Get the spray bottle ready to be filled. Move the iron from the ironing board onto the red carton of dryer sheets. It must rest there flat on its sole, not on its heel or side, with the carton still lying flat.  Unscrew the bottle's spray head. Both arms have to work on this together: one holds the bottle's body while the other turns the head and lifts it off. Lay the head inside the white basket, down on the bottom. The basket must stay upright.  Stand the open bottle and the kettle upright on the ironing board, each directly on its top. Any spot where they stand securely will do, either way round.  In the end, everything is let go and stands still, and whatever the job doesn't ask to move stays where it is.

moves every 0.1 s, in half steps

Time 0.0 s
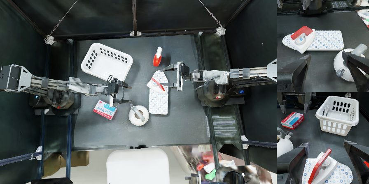C577 R527707321404528507506495600062 L490712299592539499500498400061

R494500494506496498500 L502500504492496501500
R489502487514492495500 L501502510486490505500
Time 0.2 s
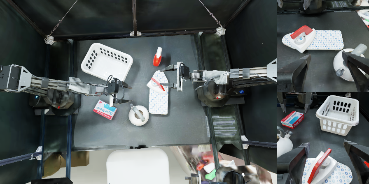C577 R527707321405529506504492600062 L490713300592540499501496400061

R474500470531482490500 L507500522467476510500
R459492457545474485500 L514496531449464513500
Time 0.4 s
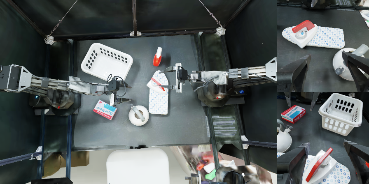C577 R526709318406533504497480598062 L490715301590544502509485402061

R448486442559464480500 L519490541433450516500
R444482432568456474500 L523488552425442519500
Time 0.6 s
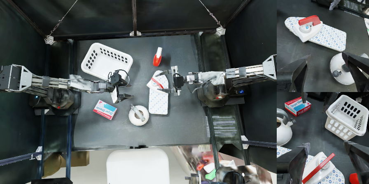C577 R521709313409540499483462591062 L491715305586551506526465410061

R445478428568450468500 L524488554421436519495
R449476426568446466500 L526488554420434521495
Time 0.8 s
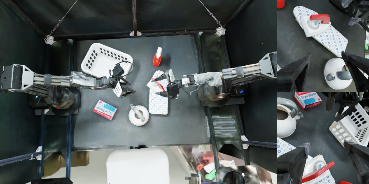C577 R517709306414551495463445575062 L492715310581558508547446430059

R453474429565442464495 L533488550424436523493
R455472427555442462495 L537486549426436523495
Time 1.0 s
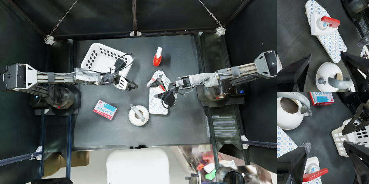C577 R514708300423563491442437553059 L494716314574567509563436456054

R459470427547440459495 L549480541426436523493
R462470431545436459500 L558478536426438525495
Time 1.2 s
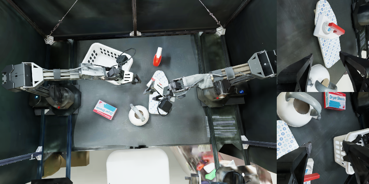C577 R510707294435575487425440529056 L498716317566575506575435486050

R464470435541434459500 L564474528430440525493
R464470435537436460500 L571472523432442526495
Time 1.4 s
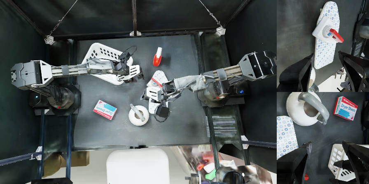C577 R507707288449585486414449504056 L503715320558581501580443516046

R468470440535436462495 L573472519434444528493
R470472442533436462495 L573472517436446528495
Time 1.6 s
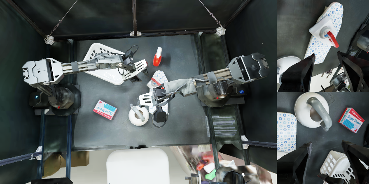C577 R505707282464592486409462480053 L509714321550586493580457542042

R473476448530436464500 L571474513438448526500
R475482452530436464500 L570478509440450526500
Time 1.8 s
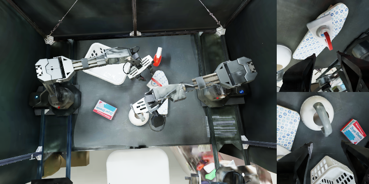C577 R503707278479597490412477459052 L515714323544588484574474562041

R478492462526444468500 L560488502450460523500
R484502471524450472500 L550496495461470519500
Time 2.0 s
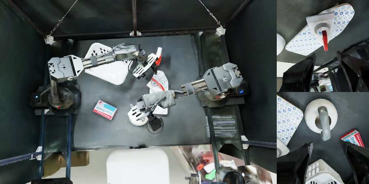C577 R501709274492600495419491442052 L520716323539589475567491573041

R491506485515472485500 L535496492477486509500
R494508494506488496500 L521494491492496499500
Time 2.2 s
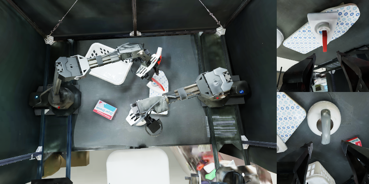C577 R501712273499600499424498435052 L522718323536588471565498576041

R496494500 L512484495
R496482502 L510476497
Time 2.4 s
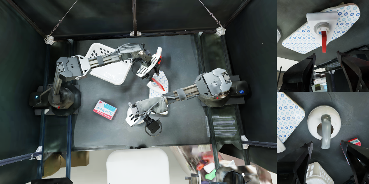C577 R500713272498600499425498434052 L523719323537588471565498576041

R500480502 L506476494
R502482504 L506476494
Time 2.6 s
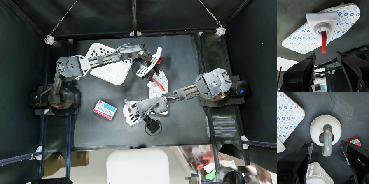C577 R500713272498600499425498434052 L523719323537588471565498576041

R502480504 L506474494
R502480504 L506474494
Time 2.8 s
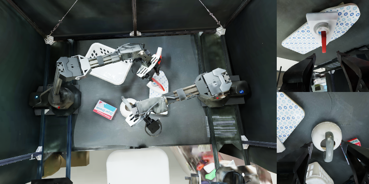C577 R500713272498600499425498434052 L523719323537588471565498576041

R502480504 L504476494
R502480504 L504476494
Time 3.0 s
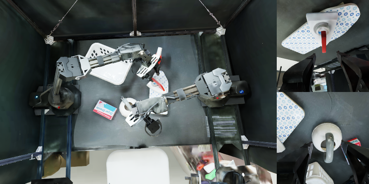C577 R500713272498600499425498434052 L523719323537588471565498576041

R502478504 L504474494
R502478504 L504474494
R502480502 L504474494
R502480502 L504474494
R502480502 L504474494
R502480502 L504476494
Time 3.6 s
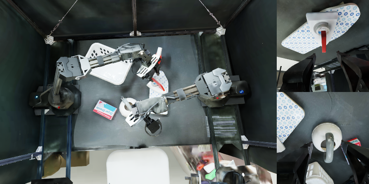C577 R500713272498600499425498434052 L523719323537588471564498576041

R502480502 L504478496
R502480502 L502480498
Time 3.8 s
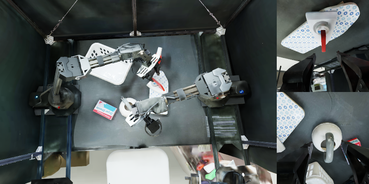C577 R500713273498600499425498434052 L523718323537588471564498577041

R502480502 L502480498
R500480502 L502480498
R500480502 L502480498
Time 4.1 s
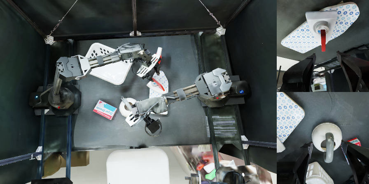C577 R500713273498600499425498434052 L523718323538588471564498577041

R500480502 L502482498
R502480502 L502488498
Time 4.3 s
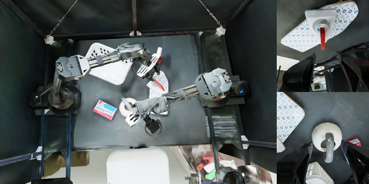C577 R500713273498600499425498434052 L524716323539588471564497577041

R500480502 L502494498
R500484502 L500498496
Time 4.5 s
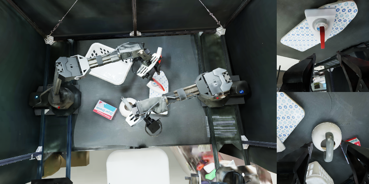C577 R500712273498600499425498434052 L524716323539588471564497577041

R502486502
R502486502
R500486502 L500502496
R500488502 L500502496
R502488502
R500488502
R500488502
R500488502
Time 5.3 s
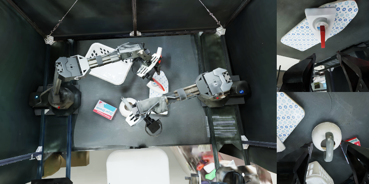C577 R500712273497600499425498434052 L524716322539587471564497577041

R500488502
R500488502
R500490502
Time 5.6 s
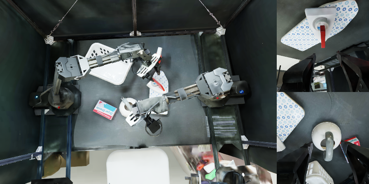C577 R500711273497600499425497434052 L524716322539587471564497576041

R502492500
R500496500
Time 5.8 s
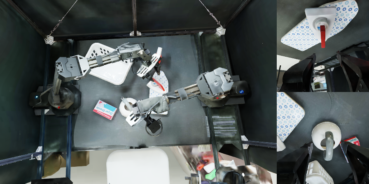C577 R500711273497600499425497434052 L524716322539587471564497576041

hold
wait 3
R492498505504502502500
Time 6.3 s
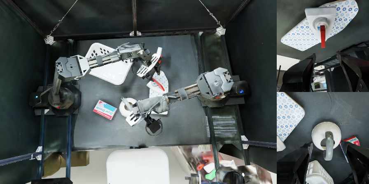C577 R500711273497600499425497434052 L524716322539587471564497576041

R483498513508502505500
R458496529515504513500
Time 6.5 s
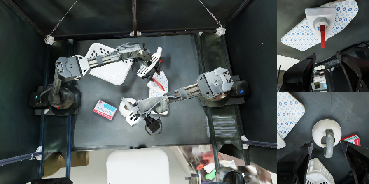C577 R498710274494600502425497434052 L524716322539587471564497576041

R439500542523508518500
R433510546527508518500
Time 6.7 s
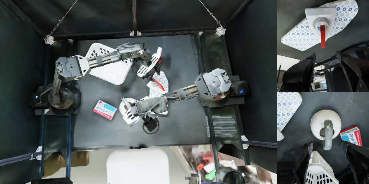C577 R495709277490599507424498435052 L524716322539587471564497576041

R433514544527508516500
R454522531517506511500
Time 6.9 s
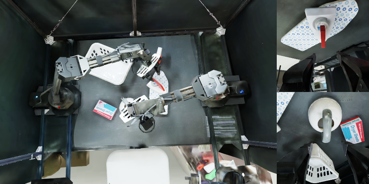C577 R489710282485597517423499436052 L524716322539587471564497576041

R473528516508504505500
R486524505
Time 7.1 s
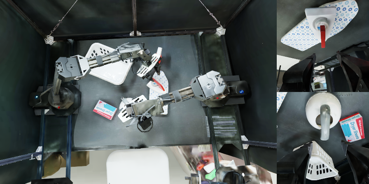C577 R487711282483597518423499436052 L524716322539587471564497576041

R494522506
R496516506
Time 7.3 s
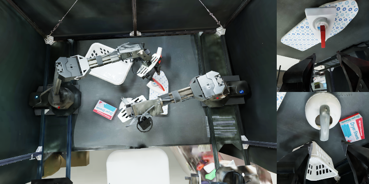C577 R487712282483597518423498436052 L524716322539587471564497576041

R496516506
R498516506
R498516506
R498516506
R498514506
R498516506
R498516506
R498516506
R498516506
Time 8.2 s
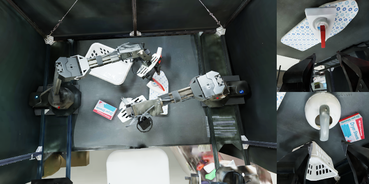C577 R487712282483597518423499436052 L524716322539587471564497576041

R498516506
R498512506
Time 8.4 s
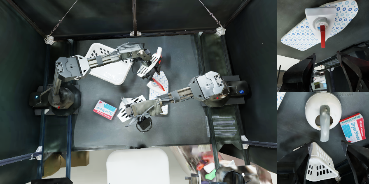C577 R486713282484597519422499437052 L524716322539587471564497576041

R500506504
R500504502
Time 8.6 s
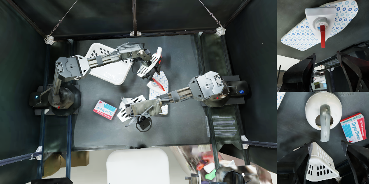C577 R486713283484597519422499437052 L524716322539587471564497576041

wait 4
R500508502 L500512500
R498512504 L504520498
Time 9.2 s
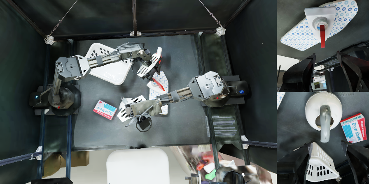C577 R486714283484597519422499437052 L524716322540587471564496577041

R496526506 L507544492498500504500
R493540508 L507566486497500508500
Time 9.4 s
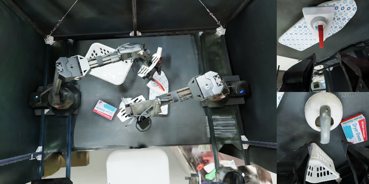C577 R486716283484597519422499437051 L525717322540587472564496577041

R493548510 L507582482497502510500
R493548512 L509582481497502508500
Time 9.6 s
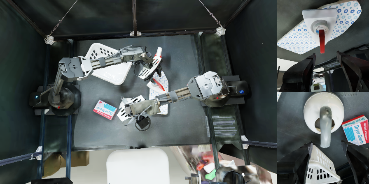C577 R485720284484597519422499437051 L527722321539588471564497577041

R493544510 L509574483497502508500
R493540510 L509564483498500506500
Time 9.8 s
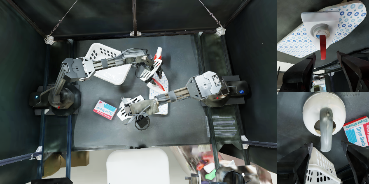C577 R485724285484597519422499437051 L528727320538588471564497577041

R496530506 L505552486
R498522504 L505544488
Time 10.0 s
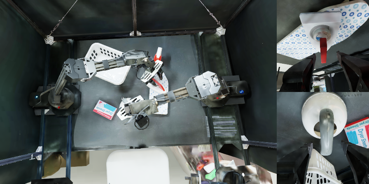C577 R484727285484597519422499437051 L529729319538588471564497577041

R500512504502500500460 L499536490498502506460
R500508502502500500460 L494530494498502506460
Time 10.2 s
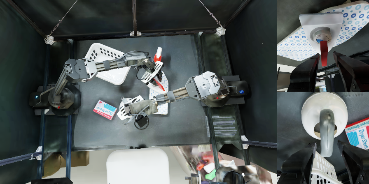C577 R484727286484597519422499437029 L529731319538588471564498577018

R500502500502500500463 L494522494498502504474
R500502500500500500481 L496518498498500504491
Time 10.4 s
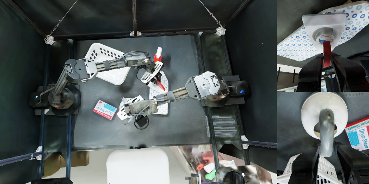C577 R484728286484597520422500437019 L529731318537588471564498577010

R500502498500500500481 L496518498498500504491
R500502498500500500481 L496518498498500504491
R502488498 L488506497
R502472498 L478494497
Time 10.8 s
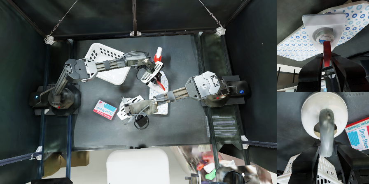C577 R484727286484597520422500438019 L529731318537588471564498577010

R513440479498502502490 L453470491500514502491
R521410457494504506490 L431446487502528500491
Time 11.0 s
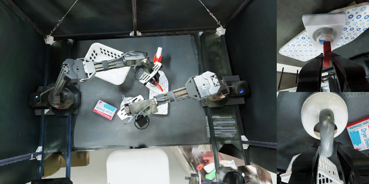C577 R486725286486597520421502439019 L525729317534589469569499573010

R551390425489512509490 L412442474504558498491
R575384397487516511490 L400454469506578500491
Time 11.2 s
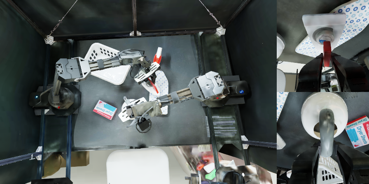C577 R490717280485597519417498444019 L517724314529589465582496557010

R610392411490528503490 L390472461504592502491
R636410443492536493490 L389482455504596504491
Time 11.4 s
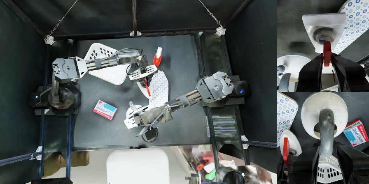C577 R500709272487598518412497452019 L508722310517590460595495530010

R638430509499544488490 L389488451502598506491
R630446561501548488490 L389490447502600506491
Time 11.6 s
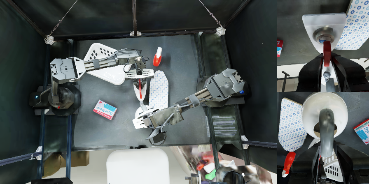C577 R512704274494598520406501466019 L499721307504591458600496500010

R607468603502546494490 L390492441502602506491
R588482628502542498490 L389492445502602506491
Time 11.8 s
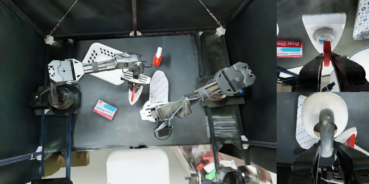C577 R521701283498598521402503479019 L489720302490591460595497468010

R563502642504534504490 L391494447502602506491
R550514650503528508490 L393496449501602508491
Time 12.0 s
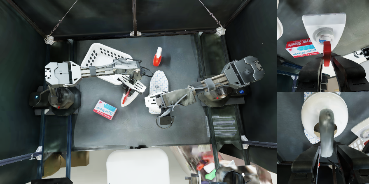C577 R526702296500597522401502490019 L481719297477591466579498439010

R538526649503524508490 L393498451503602508491
R530534646504522506490 L393498451503604508491
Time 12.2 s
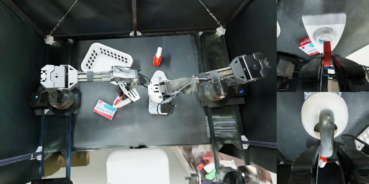C577 R529704309499597523400499498019 L472719293466591477556499417010

R520544616504518502490 L397500455503604508491
R514548587502514498490 L398504459501604508491
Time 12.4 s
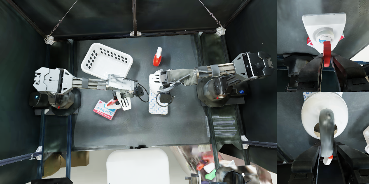C577 R531708320500597525400499505019 L464719289460591490526500403010

R507550543500506498490 L406512462501604510491
R503548516 L410516466501604510491
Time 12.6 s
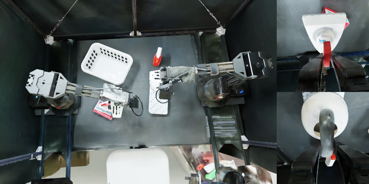C577 R531711323500597525400499507019 L456719285457590503493500400010

R500534502 L431530475501586510491
R500522500 L449540485501568510491
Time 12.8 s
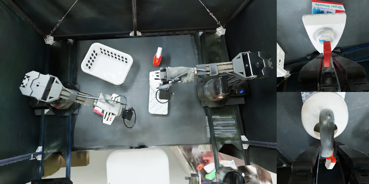C577 R531714324500597524400498506019 L451721282458590515466500406010

R500514498 L472546500501536508491
R500508498 L484544505502514504491
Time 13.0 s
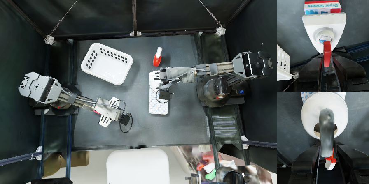C577 R531714324500597524400498506019 L450725281459589519457499410010

R500508498 L491532507
R500508498 L491520507502502506491
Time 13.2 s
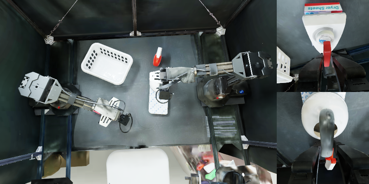C577 R531714324500597524400498506019 L450726281460590519457500410010

R500508498 L489514507504502506491
R500508498 L489512507504500506491
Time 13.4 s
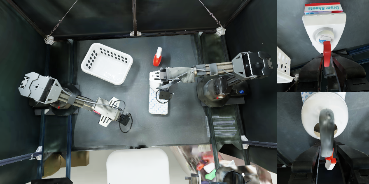C577 R531714324500597524400498506019 L450726281460590519456500410010

R500508498 L490512505504500506491
R500506498 L490512505502500506491
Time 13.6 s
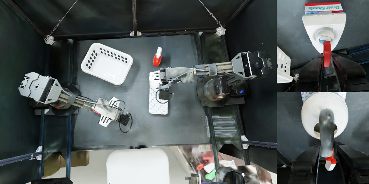C577 R531715324500597524400499506019 L450726281460590519456500410010

L490512505502500506491
L492512505502500506491
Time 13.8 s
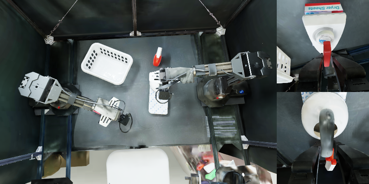C577 R531715324501597524400499506019 L450726281460590519456500410010

L492510505502500506491
L492510505502500506491
L492510505502500506491
L492510505502500506491
L492510505502500506491
L492510503502500506491
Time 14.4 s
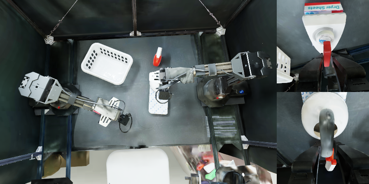C577 R531715324501597524400499506019 L449727281459589520456500410010

L494508504
L496506504
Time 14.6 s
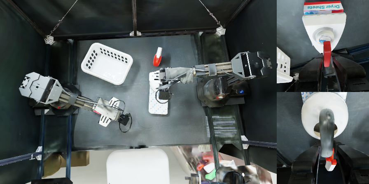C577 R531715324501597524400499506019 L449727282458589520456500410010

L496504502
L496504502
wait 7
R498506500 L500506502502500502491
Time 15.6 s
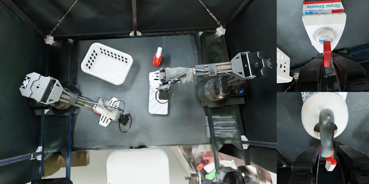C577 R531715324501597524400499506019 L448728282458588520456499410010

R498512502502502498490 L498512502
R498520502 L498518502502498504491
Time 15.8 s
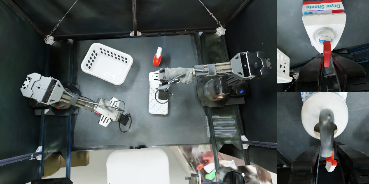C577 R531716324502597525400500507019 L448729282456588520456499410010

R498528500 L498522502502498506491
R498526498 L500520502
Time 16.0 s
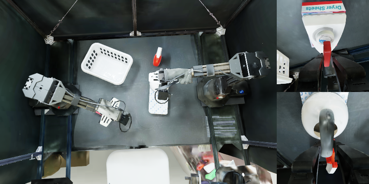C577 R531718324502597525400500507019 L448731282455587521456499410010

R498520498 L502518502
R498512498502498500525 L502512502500500500522
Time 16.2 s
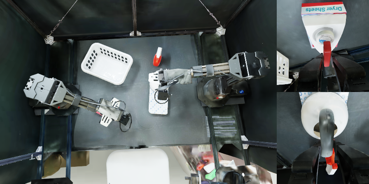C577 R531719324502597525400500507021 L448732282454586521457499410012

R498510496502498500525 L500508500500500500522
R500508498500500498520 L500504500500500500517
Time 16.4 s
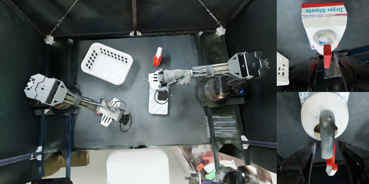C577 R531720324502597526400500507041 L448732282454586521457499410029

R498504496
hold
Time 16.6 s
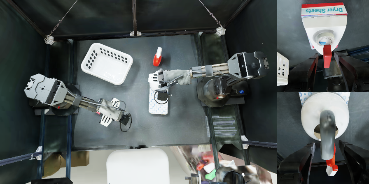C577 R531721324503597526400501507043 L448732282454586521457499410031

hold
hold
R496486496 L506490496
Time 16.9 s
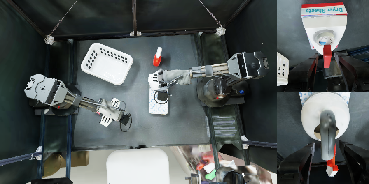C577 R532721324503597526400501508043 L448732282454586521457499410031

R497472492 L512478495
R496444496498500502500 L523462489498500496500
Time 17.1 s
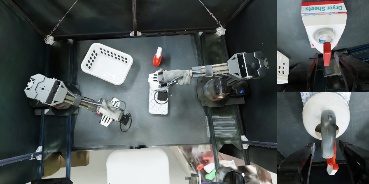C577 R532719324504596526400502508043 L448731282453586521457498410031

R494418500494502504500 L531450484496500494500
R495424550488506505500 L527458486498500494500
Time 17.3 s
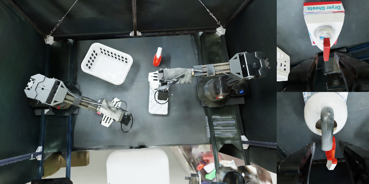C577 R531713324504597524400503508043 L450727281454586521457499410031

R495440600484512505500 L521470489
R495460638482520507500 L513484493
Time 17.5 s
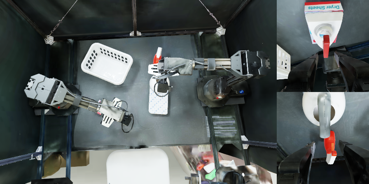C577 R531708333504598519401502511043 L451725281454586521457499410031

R494472644482520507500 L511490493
R495484640481516509500 L508492495
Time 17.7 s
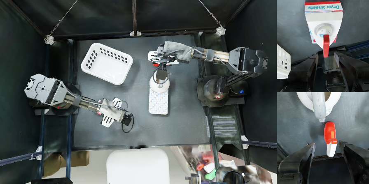C577 R531707345504599513401501517043 L451725281454586521457499410031

R495488636481514509500 L508492495
R494500614483510509500 L510492495
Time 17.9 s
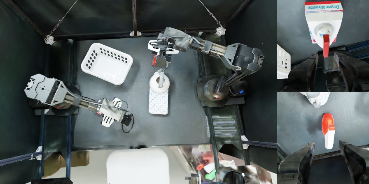C577 R530707357502600507402501521043 L451725281454586521457499410031

R494512592485508507500 L510492495
R493522552492504505500 L509494493
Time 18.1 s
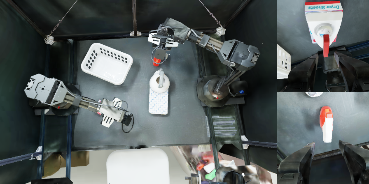C577 R531709364501600503403501524043 L451725281454586521457499410031

R493524522496500504500 L509494493
R492514503 L508494495
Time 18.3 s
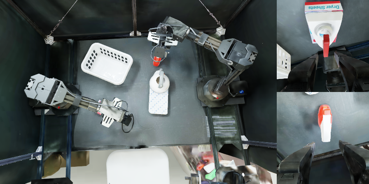C577 R530710366500600502403500524043 L451725281454586521457499410031

R498508500 L508494495
L508494495
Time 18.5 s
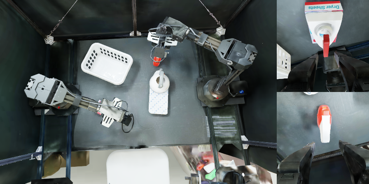C577 R529711366500600502403499524043 L451725281454586521457499410031

L508494495
L508494495
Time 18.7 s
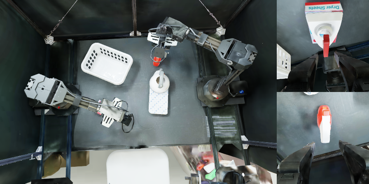C577 R529711366500600502403500523043 L451725281454586520457499410031

L506494494
L504496496
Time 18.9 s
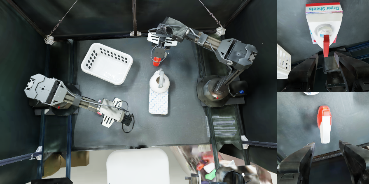C577 R529711366500600501403500523043 L452725281455587520457499410031

L502498498
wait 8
R500506500
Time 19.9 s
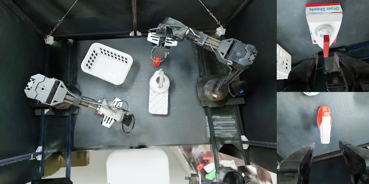C577 R529711366500600501403500523043 L452725281455587520457499410031

R500512502
R498528500
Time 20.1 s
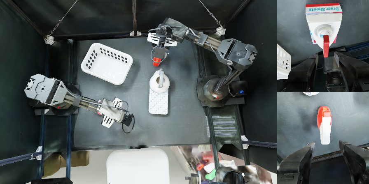C577 R529713366500600501403499523043 L452725280455587520457499410031

R498542500500502502500
R500550502
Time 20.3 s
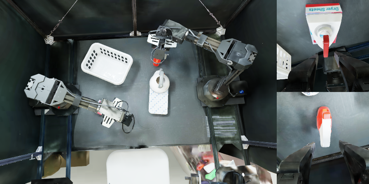C577 R529716366499600502403498523043 L452725280455587520457499410031

R498550500
R500546502
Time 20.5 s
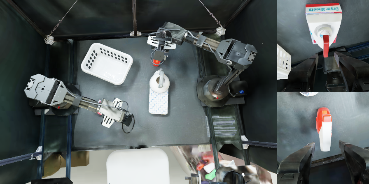C577 R529719366498600502403498523043 L452725280455587520457499410031

R500544500
R500536500
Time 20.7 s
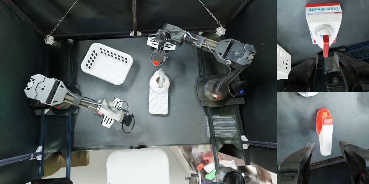C577 R529722366498600502403498523043 L452725280455587520457499410031

R502530500
R502520500498502498460
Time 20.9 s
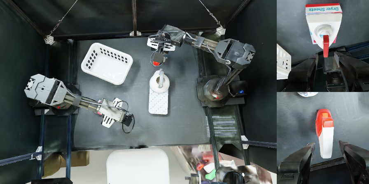C577 R529724366498600502403498523036 L452725280455587520457499410031

R500512500498502498460
R502510500498502498471
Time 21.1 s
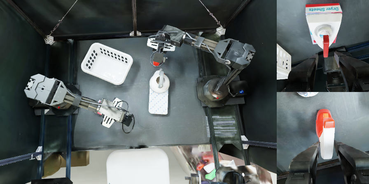C577 R529724366498600502403498523024 L452725280455587520457499410031

R502508500498502498477
R502508500498502498477
R500508500498502498477
R500494500 L504494496502498494500
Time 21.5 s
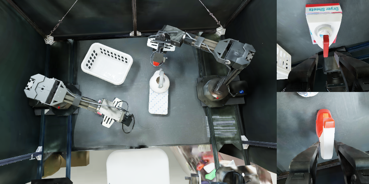C577 R529724365498600501403498523024 L452724280455587520457499410031

R500480500 L511488493505494486500
R485450487502508504490 L527478488512486465500
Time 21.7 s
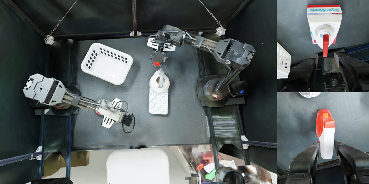C577 R530723365500600500403500524024 L453723280460589521460504408031

R468424476507516513490 L541470487519480449500
R440422436509522519490 L555470494531474432506
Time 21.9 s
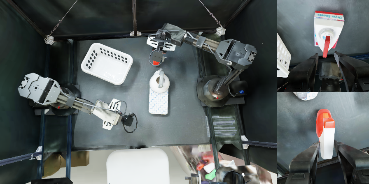C577 R527718363497600502405496531024 L457720278474593525470516406032

R416430400507524522490 L564476506537468422506
R408454376503522520490 L565490522543464421510
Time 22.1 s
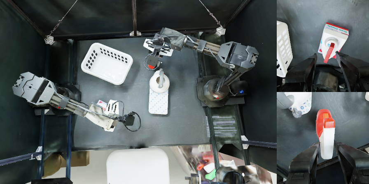C577 R521713353492600504408492538024 L463718278494594534488533406037

R413468368499518520490 L560502534545464423507
R419486364497518518490 L557512544543464423511
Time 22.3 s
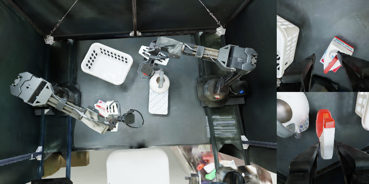C577 R514712342488599504411488544024 L468718281511588546510545411044

R423500363493518516490 L555514548541466425508
R431510367491518515490 L553516548535468424511
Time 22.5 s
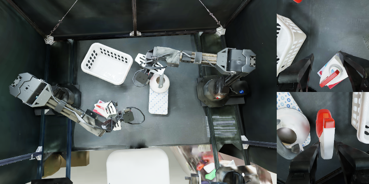C577 R508712330485599503415485550024 L473718284525578557534548419051

R436514373491516517490 L551520549533468424507
R449510400493512516490 L551526551527472426509
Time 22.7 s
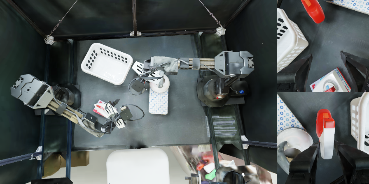C577 R504714319480598502418483554024 L477719288536566566555542428056

R459510425495510512490 L549528551523476427506
R473506458497506508490 L545528549518484435500
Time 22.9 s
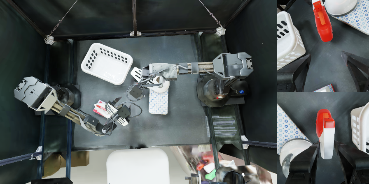C577 R502715313478598501419482556024 L482720291544553572570529435060

R481500481500504506490 L541528549516488443500
R486496493 L529528544512496469500
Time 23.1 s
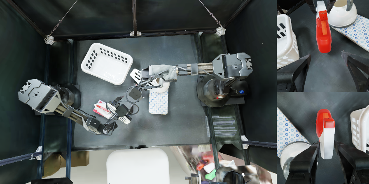C577 R501715312477597501420481557024 L485722294550543575577517438060

R490496497 L521528545511498493500
R490496497 L510524535510500503500
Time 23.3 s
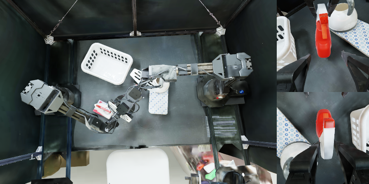C577 R501715312477597501420481557024 L487723297551541576578516439060

R490496497 L500518524508500505500
R490496497 L497516514506500504500
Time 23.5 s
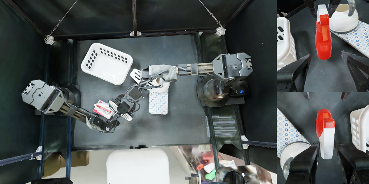C577 R501715312477597501420481557024 L488723298551540576578516439060

R490496497 L495514512506500504500
R490494495 L493514514506500506500
R492496495 L493514514506500506500
R492494495 L495514512506500506500
R492496495 L493514514506498504500
R492496497 L493514514506498504500
R492496497 L493514514506500506500
R492496497 L493514514506500506500
R492496497 L493514514506498506500
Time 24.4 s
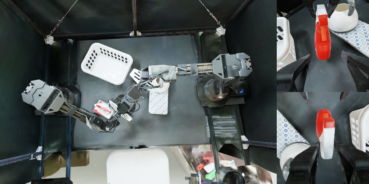C577 R500715312477597501421480557024 L488723297552540575577516439060

R494494496 L495512514506498504500
R496496498 L495512514506498504500
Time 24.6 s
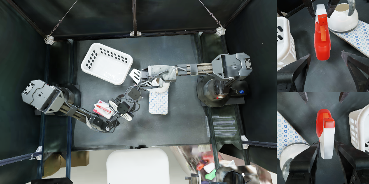C577 R500715312476597501421480558024 L488723298552540576578516439060

L495512512506500504500
L495512512506500504500
L495512512506500506500
L497516518506500506500
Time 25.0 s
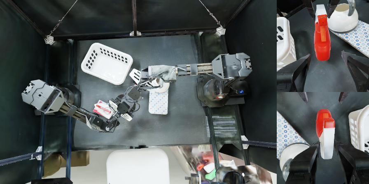C577 R500715312476597501421480557024 L488723298552540575577516439060

L500518524506498504500
L505530540506500506500
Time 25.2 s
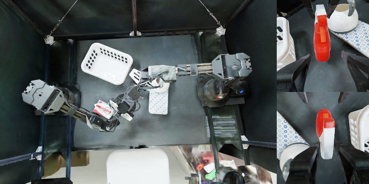C577 R500715312476597501421480557024 L489724298552540575577516438060

L511540553508500507500
L514548563505500508500
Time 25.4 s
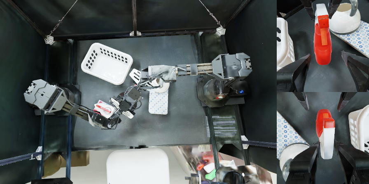C577 R500715312476597501421480558024 L490726302552540575577516438060

L518548565505500508500
L518542557506500506500
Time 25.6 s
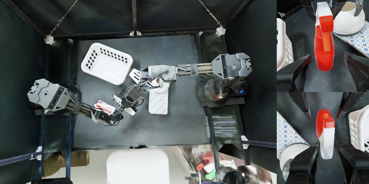C577 R500715312476597501421480558024 L493729307552540575577516438060

L515538549506500506500
L509532539506500506500
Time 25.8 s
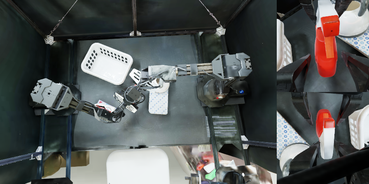C577 R500715312476597501421480558024 L494731310552540576577517438060

L508526531506500504500
L505518520504500504460
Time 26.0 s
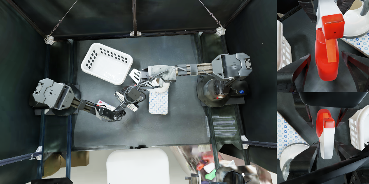C577 R500715312476597501421480558024 L495732312552540576577518438054

L501514514504500504460
L499510512504500504460
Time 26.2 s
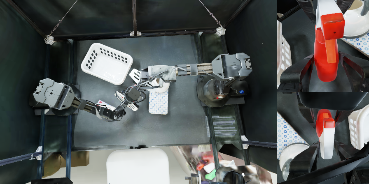C577 R500715312476597501421480558024 L495732312552540576577518438045

L499510512504500504460
L499510512504500504460
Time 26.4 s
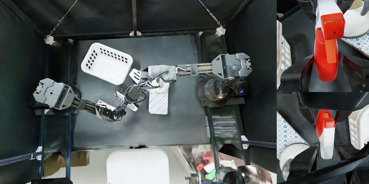C577 R500715312476597501421480558024 L495732312552540575577518438045

L497510512504500504460
R500500500502490500490 L497510512
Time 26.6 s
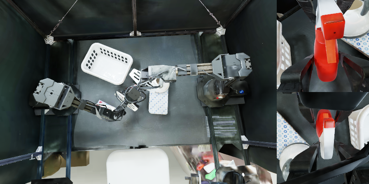C577 R500715312476597501421480557024 L495732312552540575577518438045

R500500500504480500490 L497512512
R502500500510456499490 L497512512
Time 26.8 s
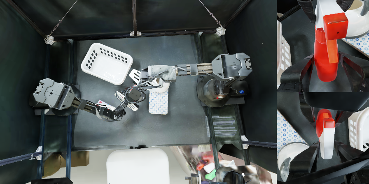C577 R500715312476597501416479551024 L495732312552540576577517438045

R502500500516438499490 L497510510
R502498498522416499490 L497510510
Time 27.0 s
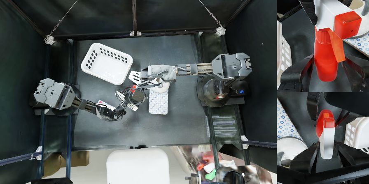C577 R499715312476597501407477530024 L495733313552540576577518438045

R500498496526404500490 L497508508
R502498496526398500490 L496508506
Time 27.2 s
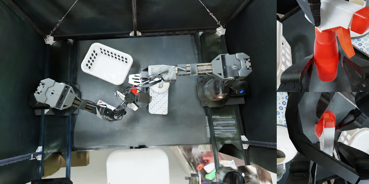C577 R499715312477597501403477507024 L495733313551540576577519439045

R502496494528396502490 L498508504
R502494494528396502490 L498506504
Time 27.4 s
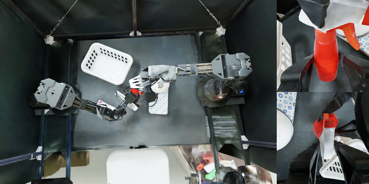C577 R499715312477597501409478464024 L495733313551540576577519439045

R502492494526396502490 L498504502
R502490494526396502490 L498504502
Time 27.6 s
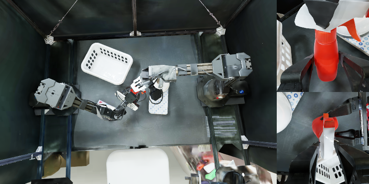C577 R499715312476597501426483435024 L495733313551540576577519439045

R504488496526398502490 L498504502
R508478497520424501490
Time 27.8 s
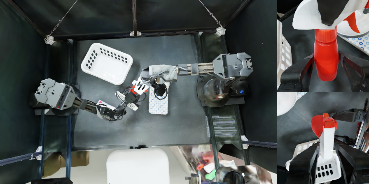C577 R499714311476597500450488414024 L495734313551540576577519439045

R510470497514450501490
R510468499506474502490
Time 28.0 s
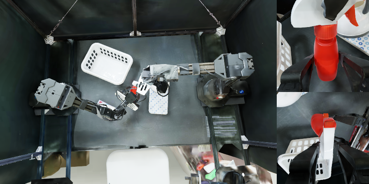C577 R500712311476597500462490408024 L495733313551540576576520438045

R508472501502490502490 L496502502
R506480498
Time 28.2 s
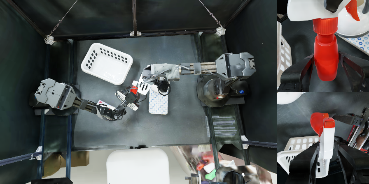C577 R500711310475597500464490407024 L495734313551540576576520438045

R506488500
R504492502
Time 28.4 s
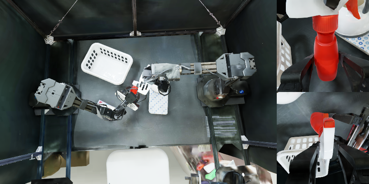C577 R500710310475597499464490407024 L495734313551540576576520438045

R504492502
R504492502
R504492502
R504492502
R504492502
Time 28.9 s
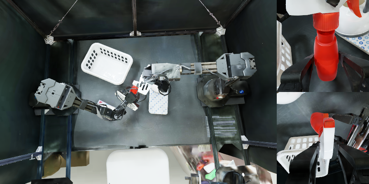C577 R500710310475597499464490407024 L495734313551540576576520438045

R502496502
R502496502
R502496502
R502496502
R504498502
R504498502
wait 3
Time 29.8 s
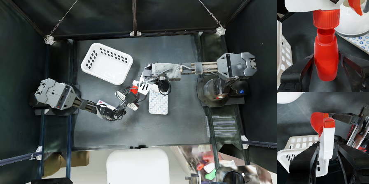C577 R500709310474597499464490407024 L495734313551540576576520438045

hold
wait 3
R504490500
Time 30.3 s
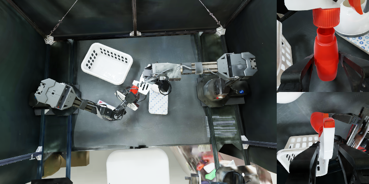C577 R501709310474597499465490407024 L495734313551540576576520438045

R506480498
R487466517502500502490
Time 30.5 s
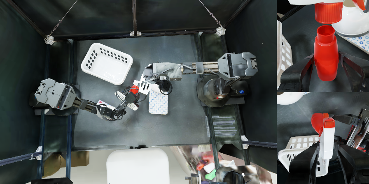C577 R501707310475597499465490407024 L495734313551540576576520438045

R463456538504500504490
R427468565503504508490 L506496496500500498490
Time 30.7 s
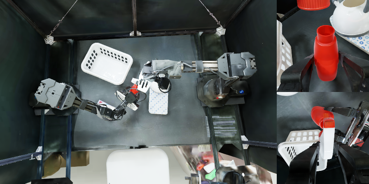C577 R497703313472596500466490406024 L495734313551540576576520438045

R404490586505506512490 L513492491500502496490
R389504597505506516490 L534480474499504492490
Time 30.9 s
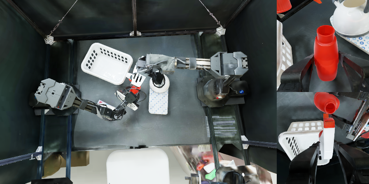C577 R489702321469595502465491407024 L495733313551540576576520439045

R383508598505506518490 L557466458499508488490
R385522597505504518490 L584454435497514484490
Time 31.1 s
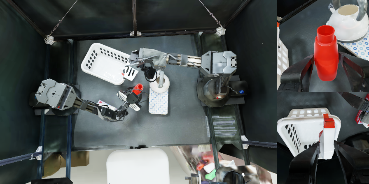C577 R479703329464593504465490407024 L500730311554538575576517437045

R387534595505502518490 L604450415497518480490
R402564586505500512490 L618458410493522478490
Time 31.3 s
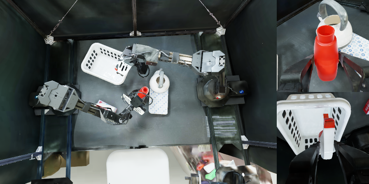C577 R470707336460591505465490407024 L509726304559535572574511434045

R417586579503500508490 L624466408491524477490
R444604554 L611482421493520482490
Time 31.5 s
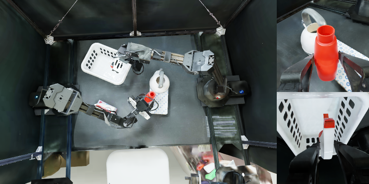C577 R463715342458591506466491407024 L519724298565533568571505429045

R463608538502500502490 L597494434495518484490
R481594519 L563512452497514490490
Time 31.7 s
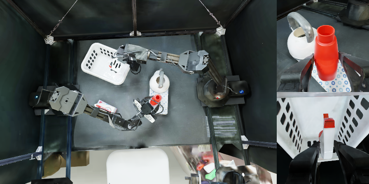C577 R460723345457590507466491406024 L526725294569532565568502427045

R493586508 L538526468497508492490
R498564504 L519522479498506496490
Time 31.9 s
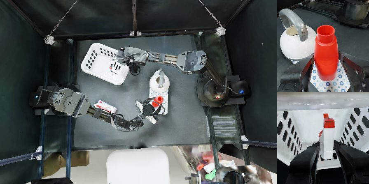C577 R460729346457590507466491406024 L528728293570531564567501426045

R502552504 L513510483
R502532504 L511500483
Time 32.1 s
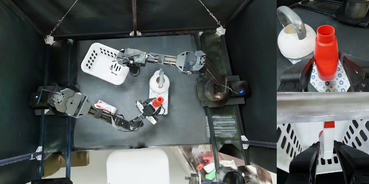C577 R459733346457590507466491406024 L528729293571531564567502425045

R504520504 L509496485
R504512504 L509494485
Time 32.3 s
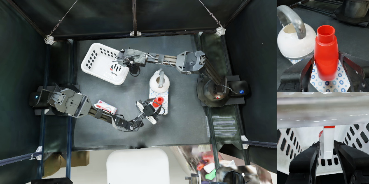C577 R459733346457590507466491406024 L528729293571531564567502425045

R502510504 L509492485
R502510504 L509492485
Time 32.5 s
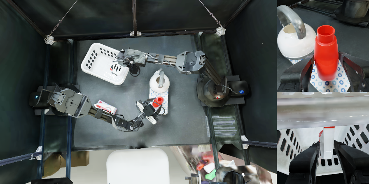C577 R459734346457590507466491406024 L528729293571531564567502425045

R502510504 L509492485
R502508504 L507494486
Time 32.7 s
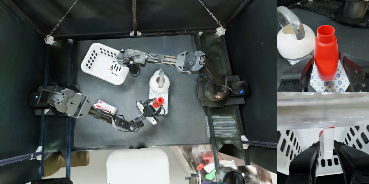C577 R459734346457590507466491406024 L529729292571531563566501425045

R502510504 L505496490
R502508504 L502498496
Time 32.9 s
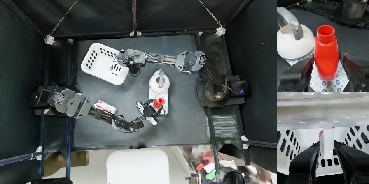C577 R459734346457590507466491406024 L529729291572530563566500424045

R502508504
R502508504
R502508504
R502508504
R502506502
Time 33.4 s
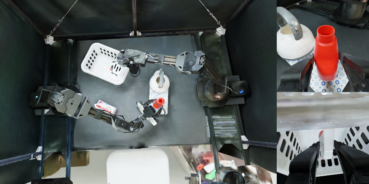C577 R459734346457590507466491406024 L529729291572530562565500424045

R502506502
hold
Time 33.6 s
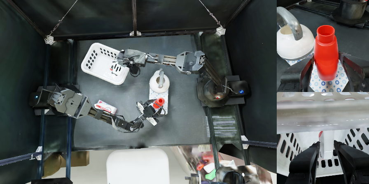C577 R460734346457590507466491406024 L529728291572530562565500424045

hold
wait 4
R500508502 L500506502
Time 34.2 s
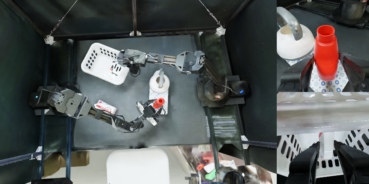C577 R460735346457590507466491406024 L529728291572530562565500424045

R500514502500498498490 L500514502
R500526502 L500524502
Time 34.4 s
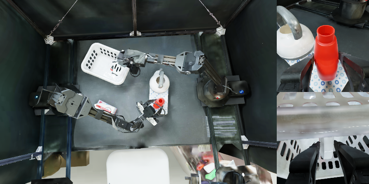C577 R460737346458591507466491406024 L529729291572530562565500424045

R498530502498498496490 L500530502
R498528500 L500530502
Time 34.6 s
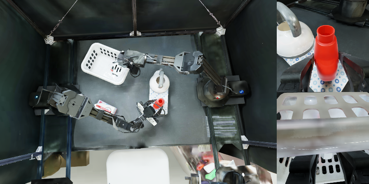C577 R460740346459591506467491406024 L530732291572530562565500424045

R498522502 L500528504
R496514502 L498522504
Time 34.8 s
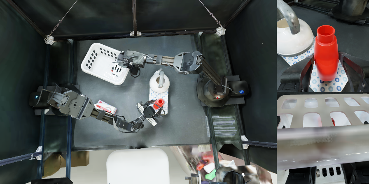C577 R460741346459591506467491406024 L530733291572530562565499424045

R498518500 L498518502
R498516498500500500525 L498516502500500504517
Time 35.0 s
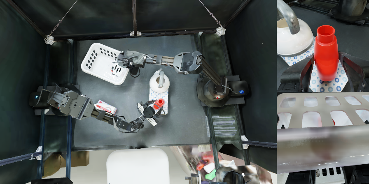C577 R459741346458591506467491406025 L530734291573530562565499424045

R500512498500500498525 L496516504500500504517
R502512498500500498520 L496516504500500504515
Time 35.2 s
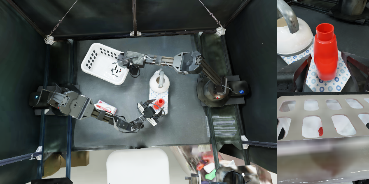C577 R459743346459591506467491406044 L530734291573530562565499424058

L496510506
L496512506
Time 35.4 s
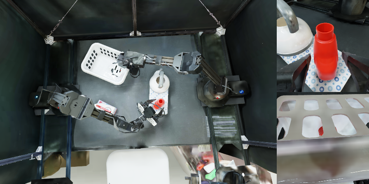C577 R459742346459591506467491406047 L530735290573530562565499424060

R500502496 L496510504
R500502496 L496510504
R502490498 L490500499
R502478498 L484490497
R502444498 L471464484
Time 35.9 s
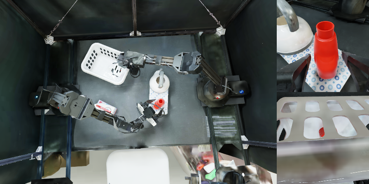C577 R460743346460592506467492406047 L529734290572531562565500424061

R498408498 L458436471
R494366500 L450418463
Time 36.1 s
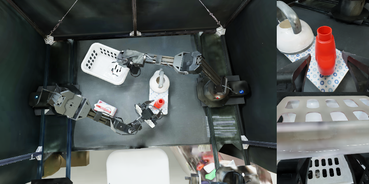C577 R461738346462592505467492406047 L526729287572531562565500424061

R492338499501502508500 L445416460
R494348500501502508500 L454434471
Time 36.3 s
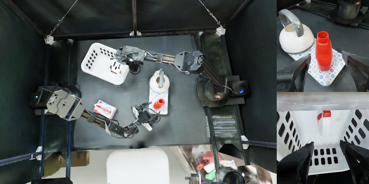C577 R460727346462592505467492406047 L522722283573531562565500424061

R496366500501502508500 L463454482
R496400500502502506500 L476476496
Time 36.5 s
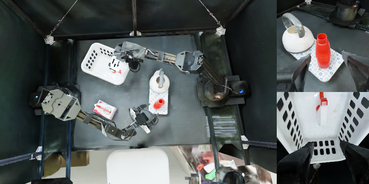C577 R460718346461592505467491406047 L520718281573531561565499424061

R496424500502502506500 L486488503
R498456500 L490496505
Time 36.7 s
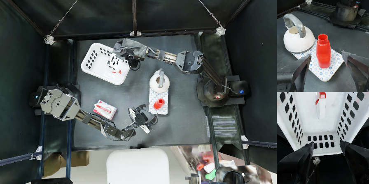C577 R460713346460592506467491406047 L519718281572531562565499424061

R496478500 L492496503
R496484500 L492496503
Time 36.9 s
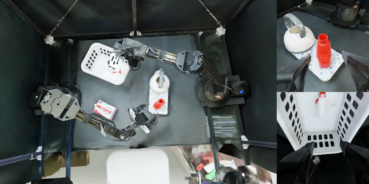C577 R460712346460592506467491406047 L519718281572531562565499424061

R496488500 L492496503
R496486500 L492496503
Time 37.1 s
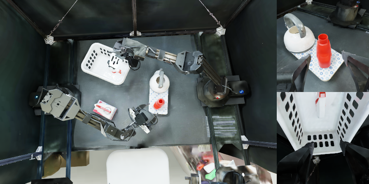C577 R460712346460592506467491406047 L519718281572531562565499424061

R498488500 L492496503
R498488500 L494498502
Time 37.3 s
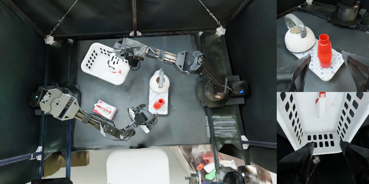C577 R460712346460592506467491406047 L519717281572531562565500424061

R496486500 L496500502
R498486500
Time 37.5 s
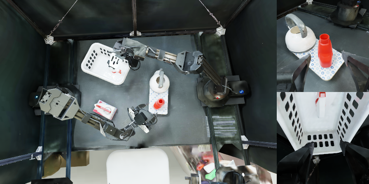C577 R460712346460591506467491406047 L518717281572531562565500424061

R498488500
R498488500
R498488500
R498488500
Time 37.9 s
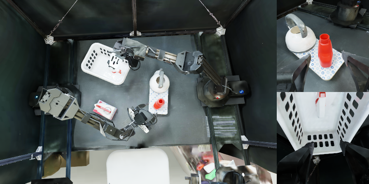C577 R460712346460591506467491406047 L518717281572531562565500424061

R498488500
R498488500
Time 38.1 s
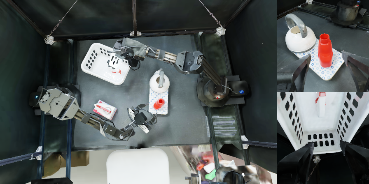C577 R460711346460591506466491406047 L518717281572531562565500424061

R498492498
R500494498
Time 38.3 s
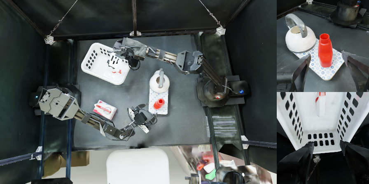C577 R460711346459591506466491406047 L518717281572531562565500424061

R500494498
R498494498
R498494498
R498496498
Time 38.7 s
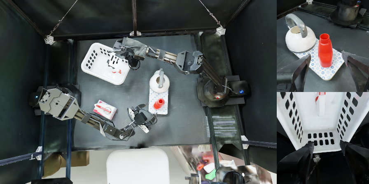C577 R460711346459591506466491406047 L518717281572531562565500424061

hold
hold
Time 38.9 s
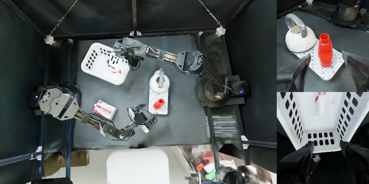C577 R460711346459591506466491406047 L518717281572531562565500424061

hold
hold
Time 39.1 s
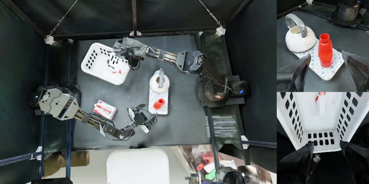C577 R460711346459591506466491406047 L518717281572531562565500424061

hold
hold
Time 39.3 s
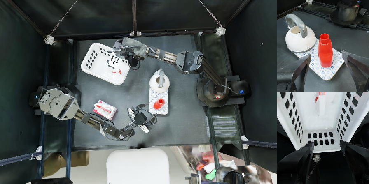C577 R460710346459591506466491406047 L518717281572531562565500424061

hold
hold
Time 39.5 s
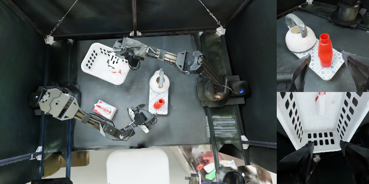C577 R460710346459591506466491406047 L518717281572531562565500424061

hold
hold
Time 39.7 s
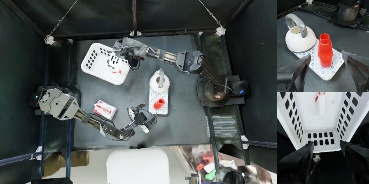C577 R460710346459591506466491406047 L518717281572531562565500424061

hold
hold
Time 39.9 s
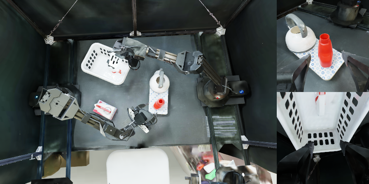C577 R460710346459591506466491406047 L518717281572531562565500424061

done
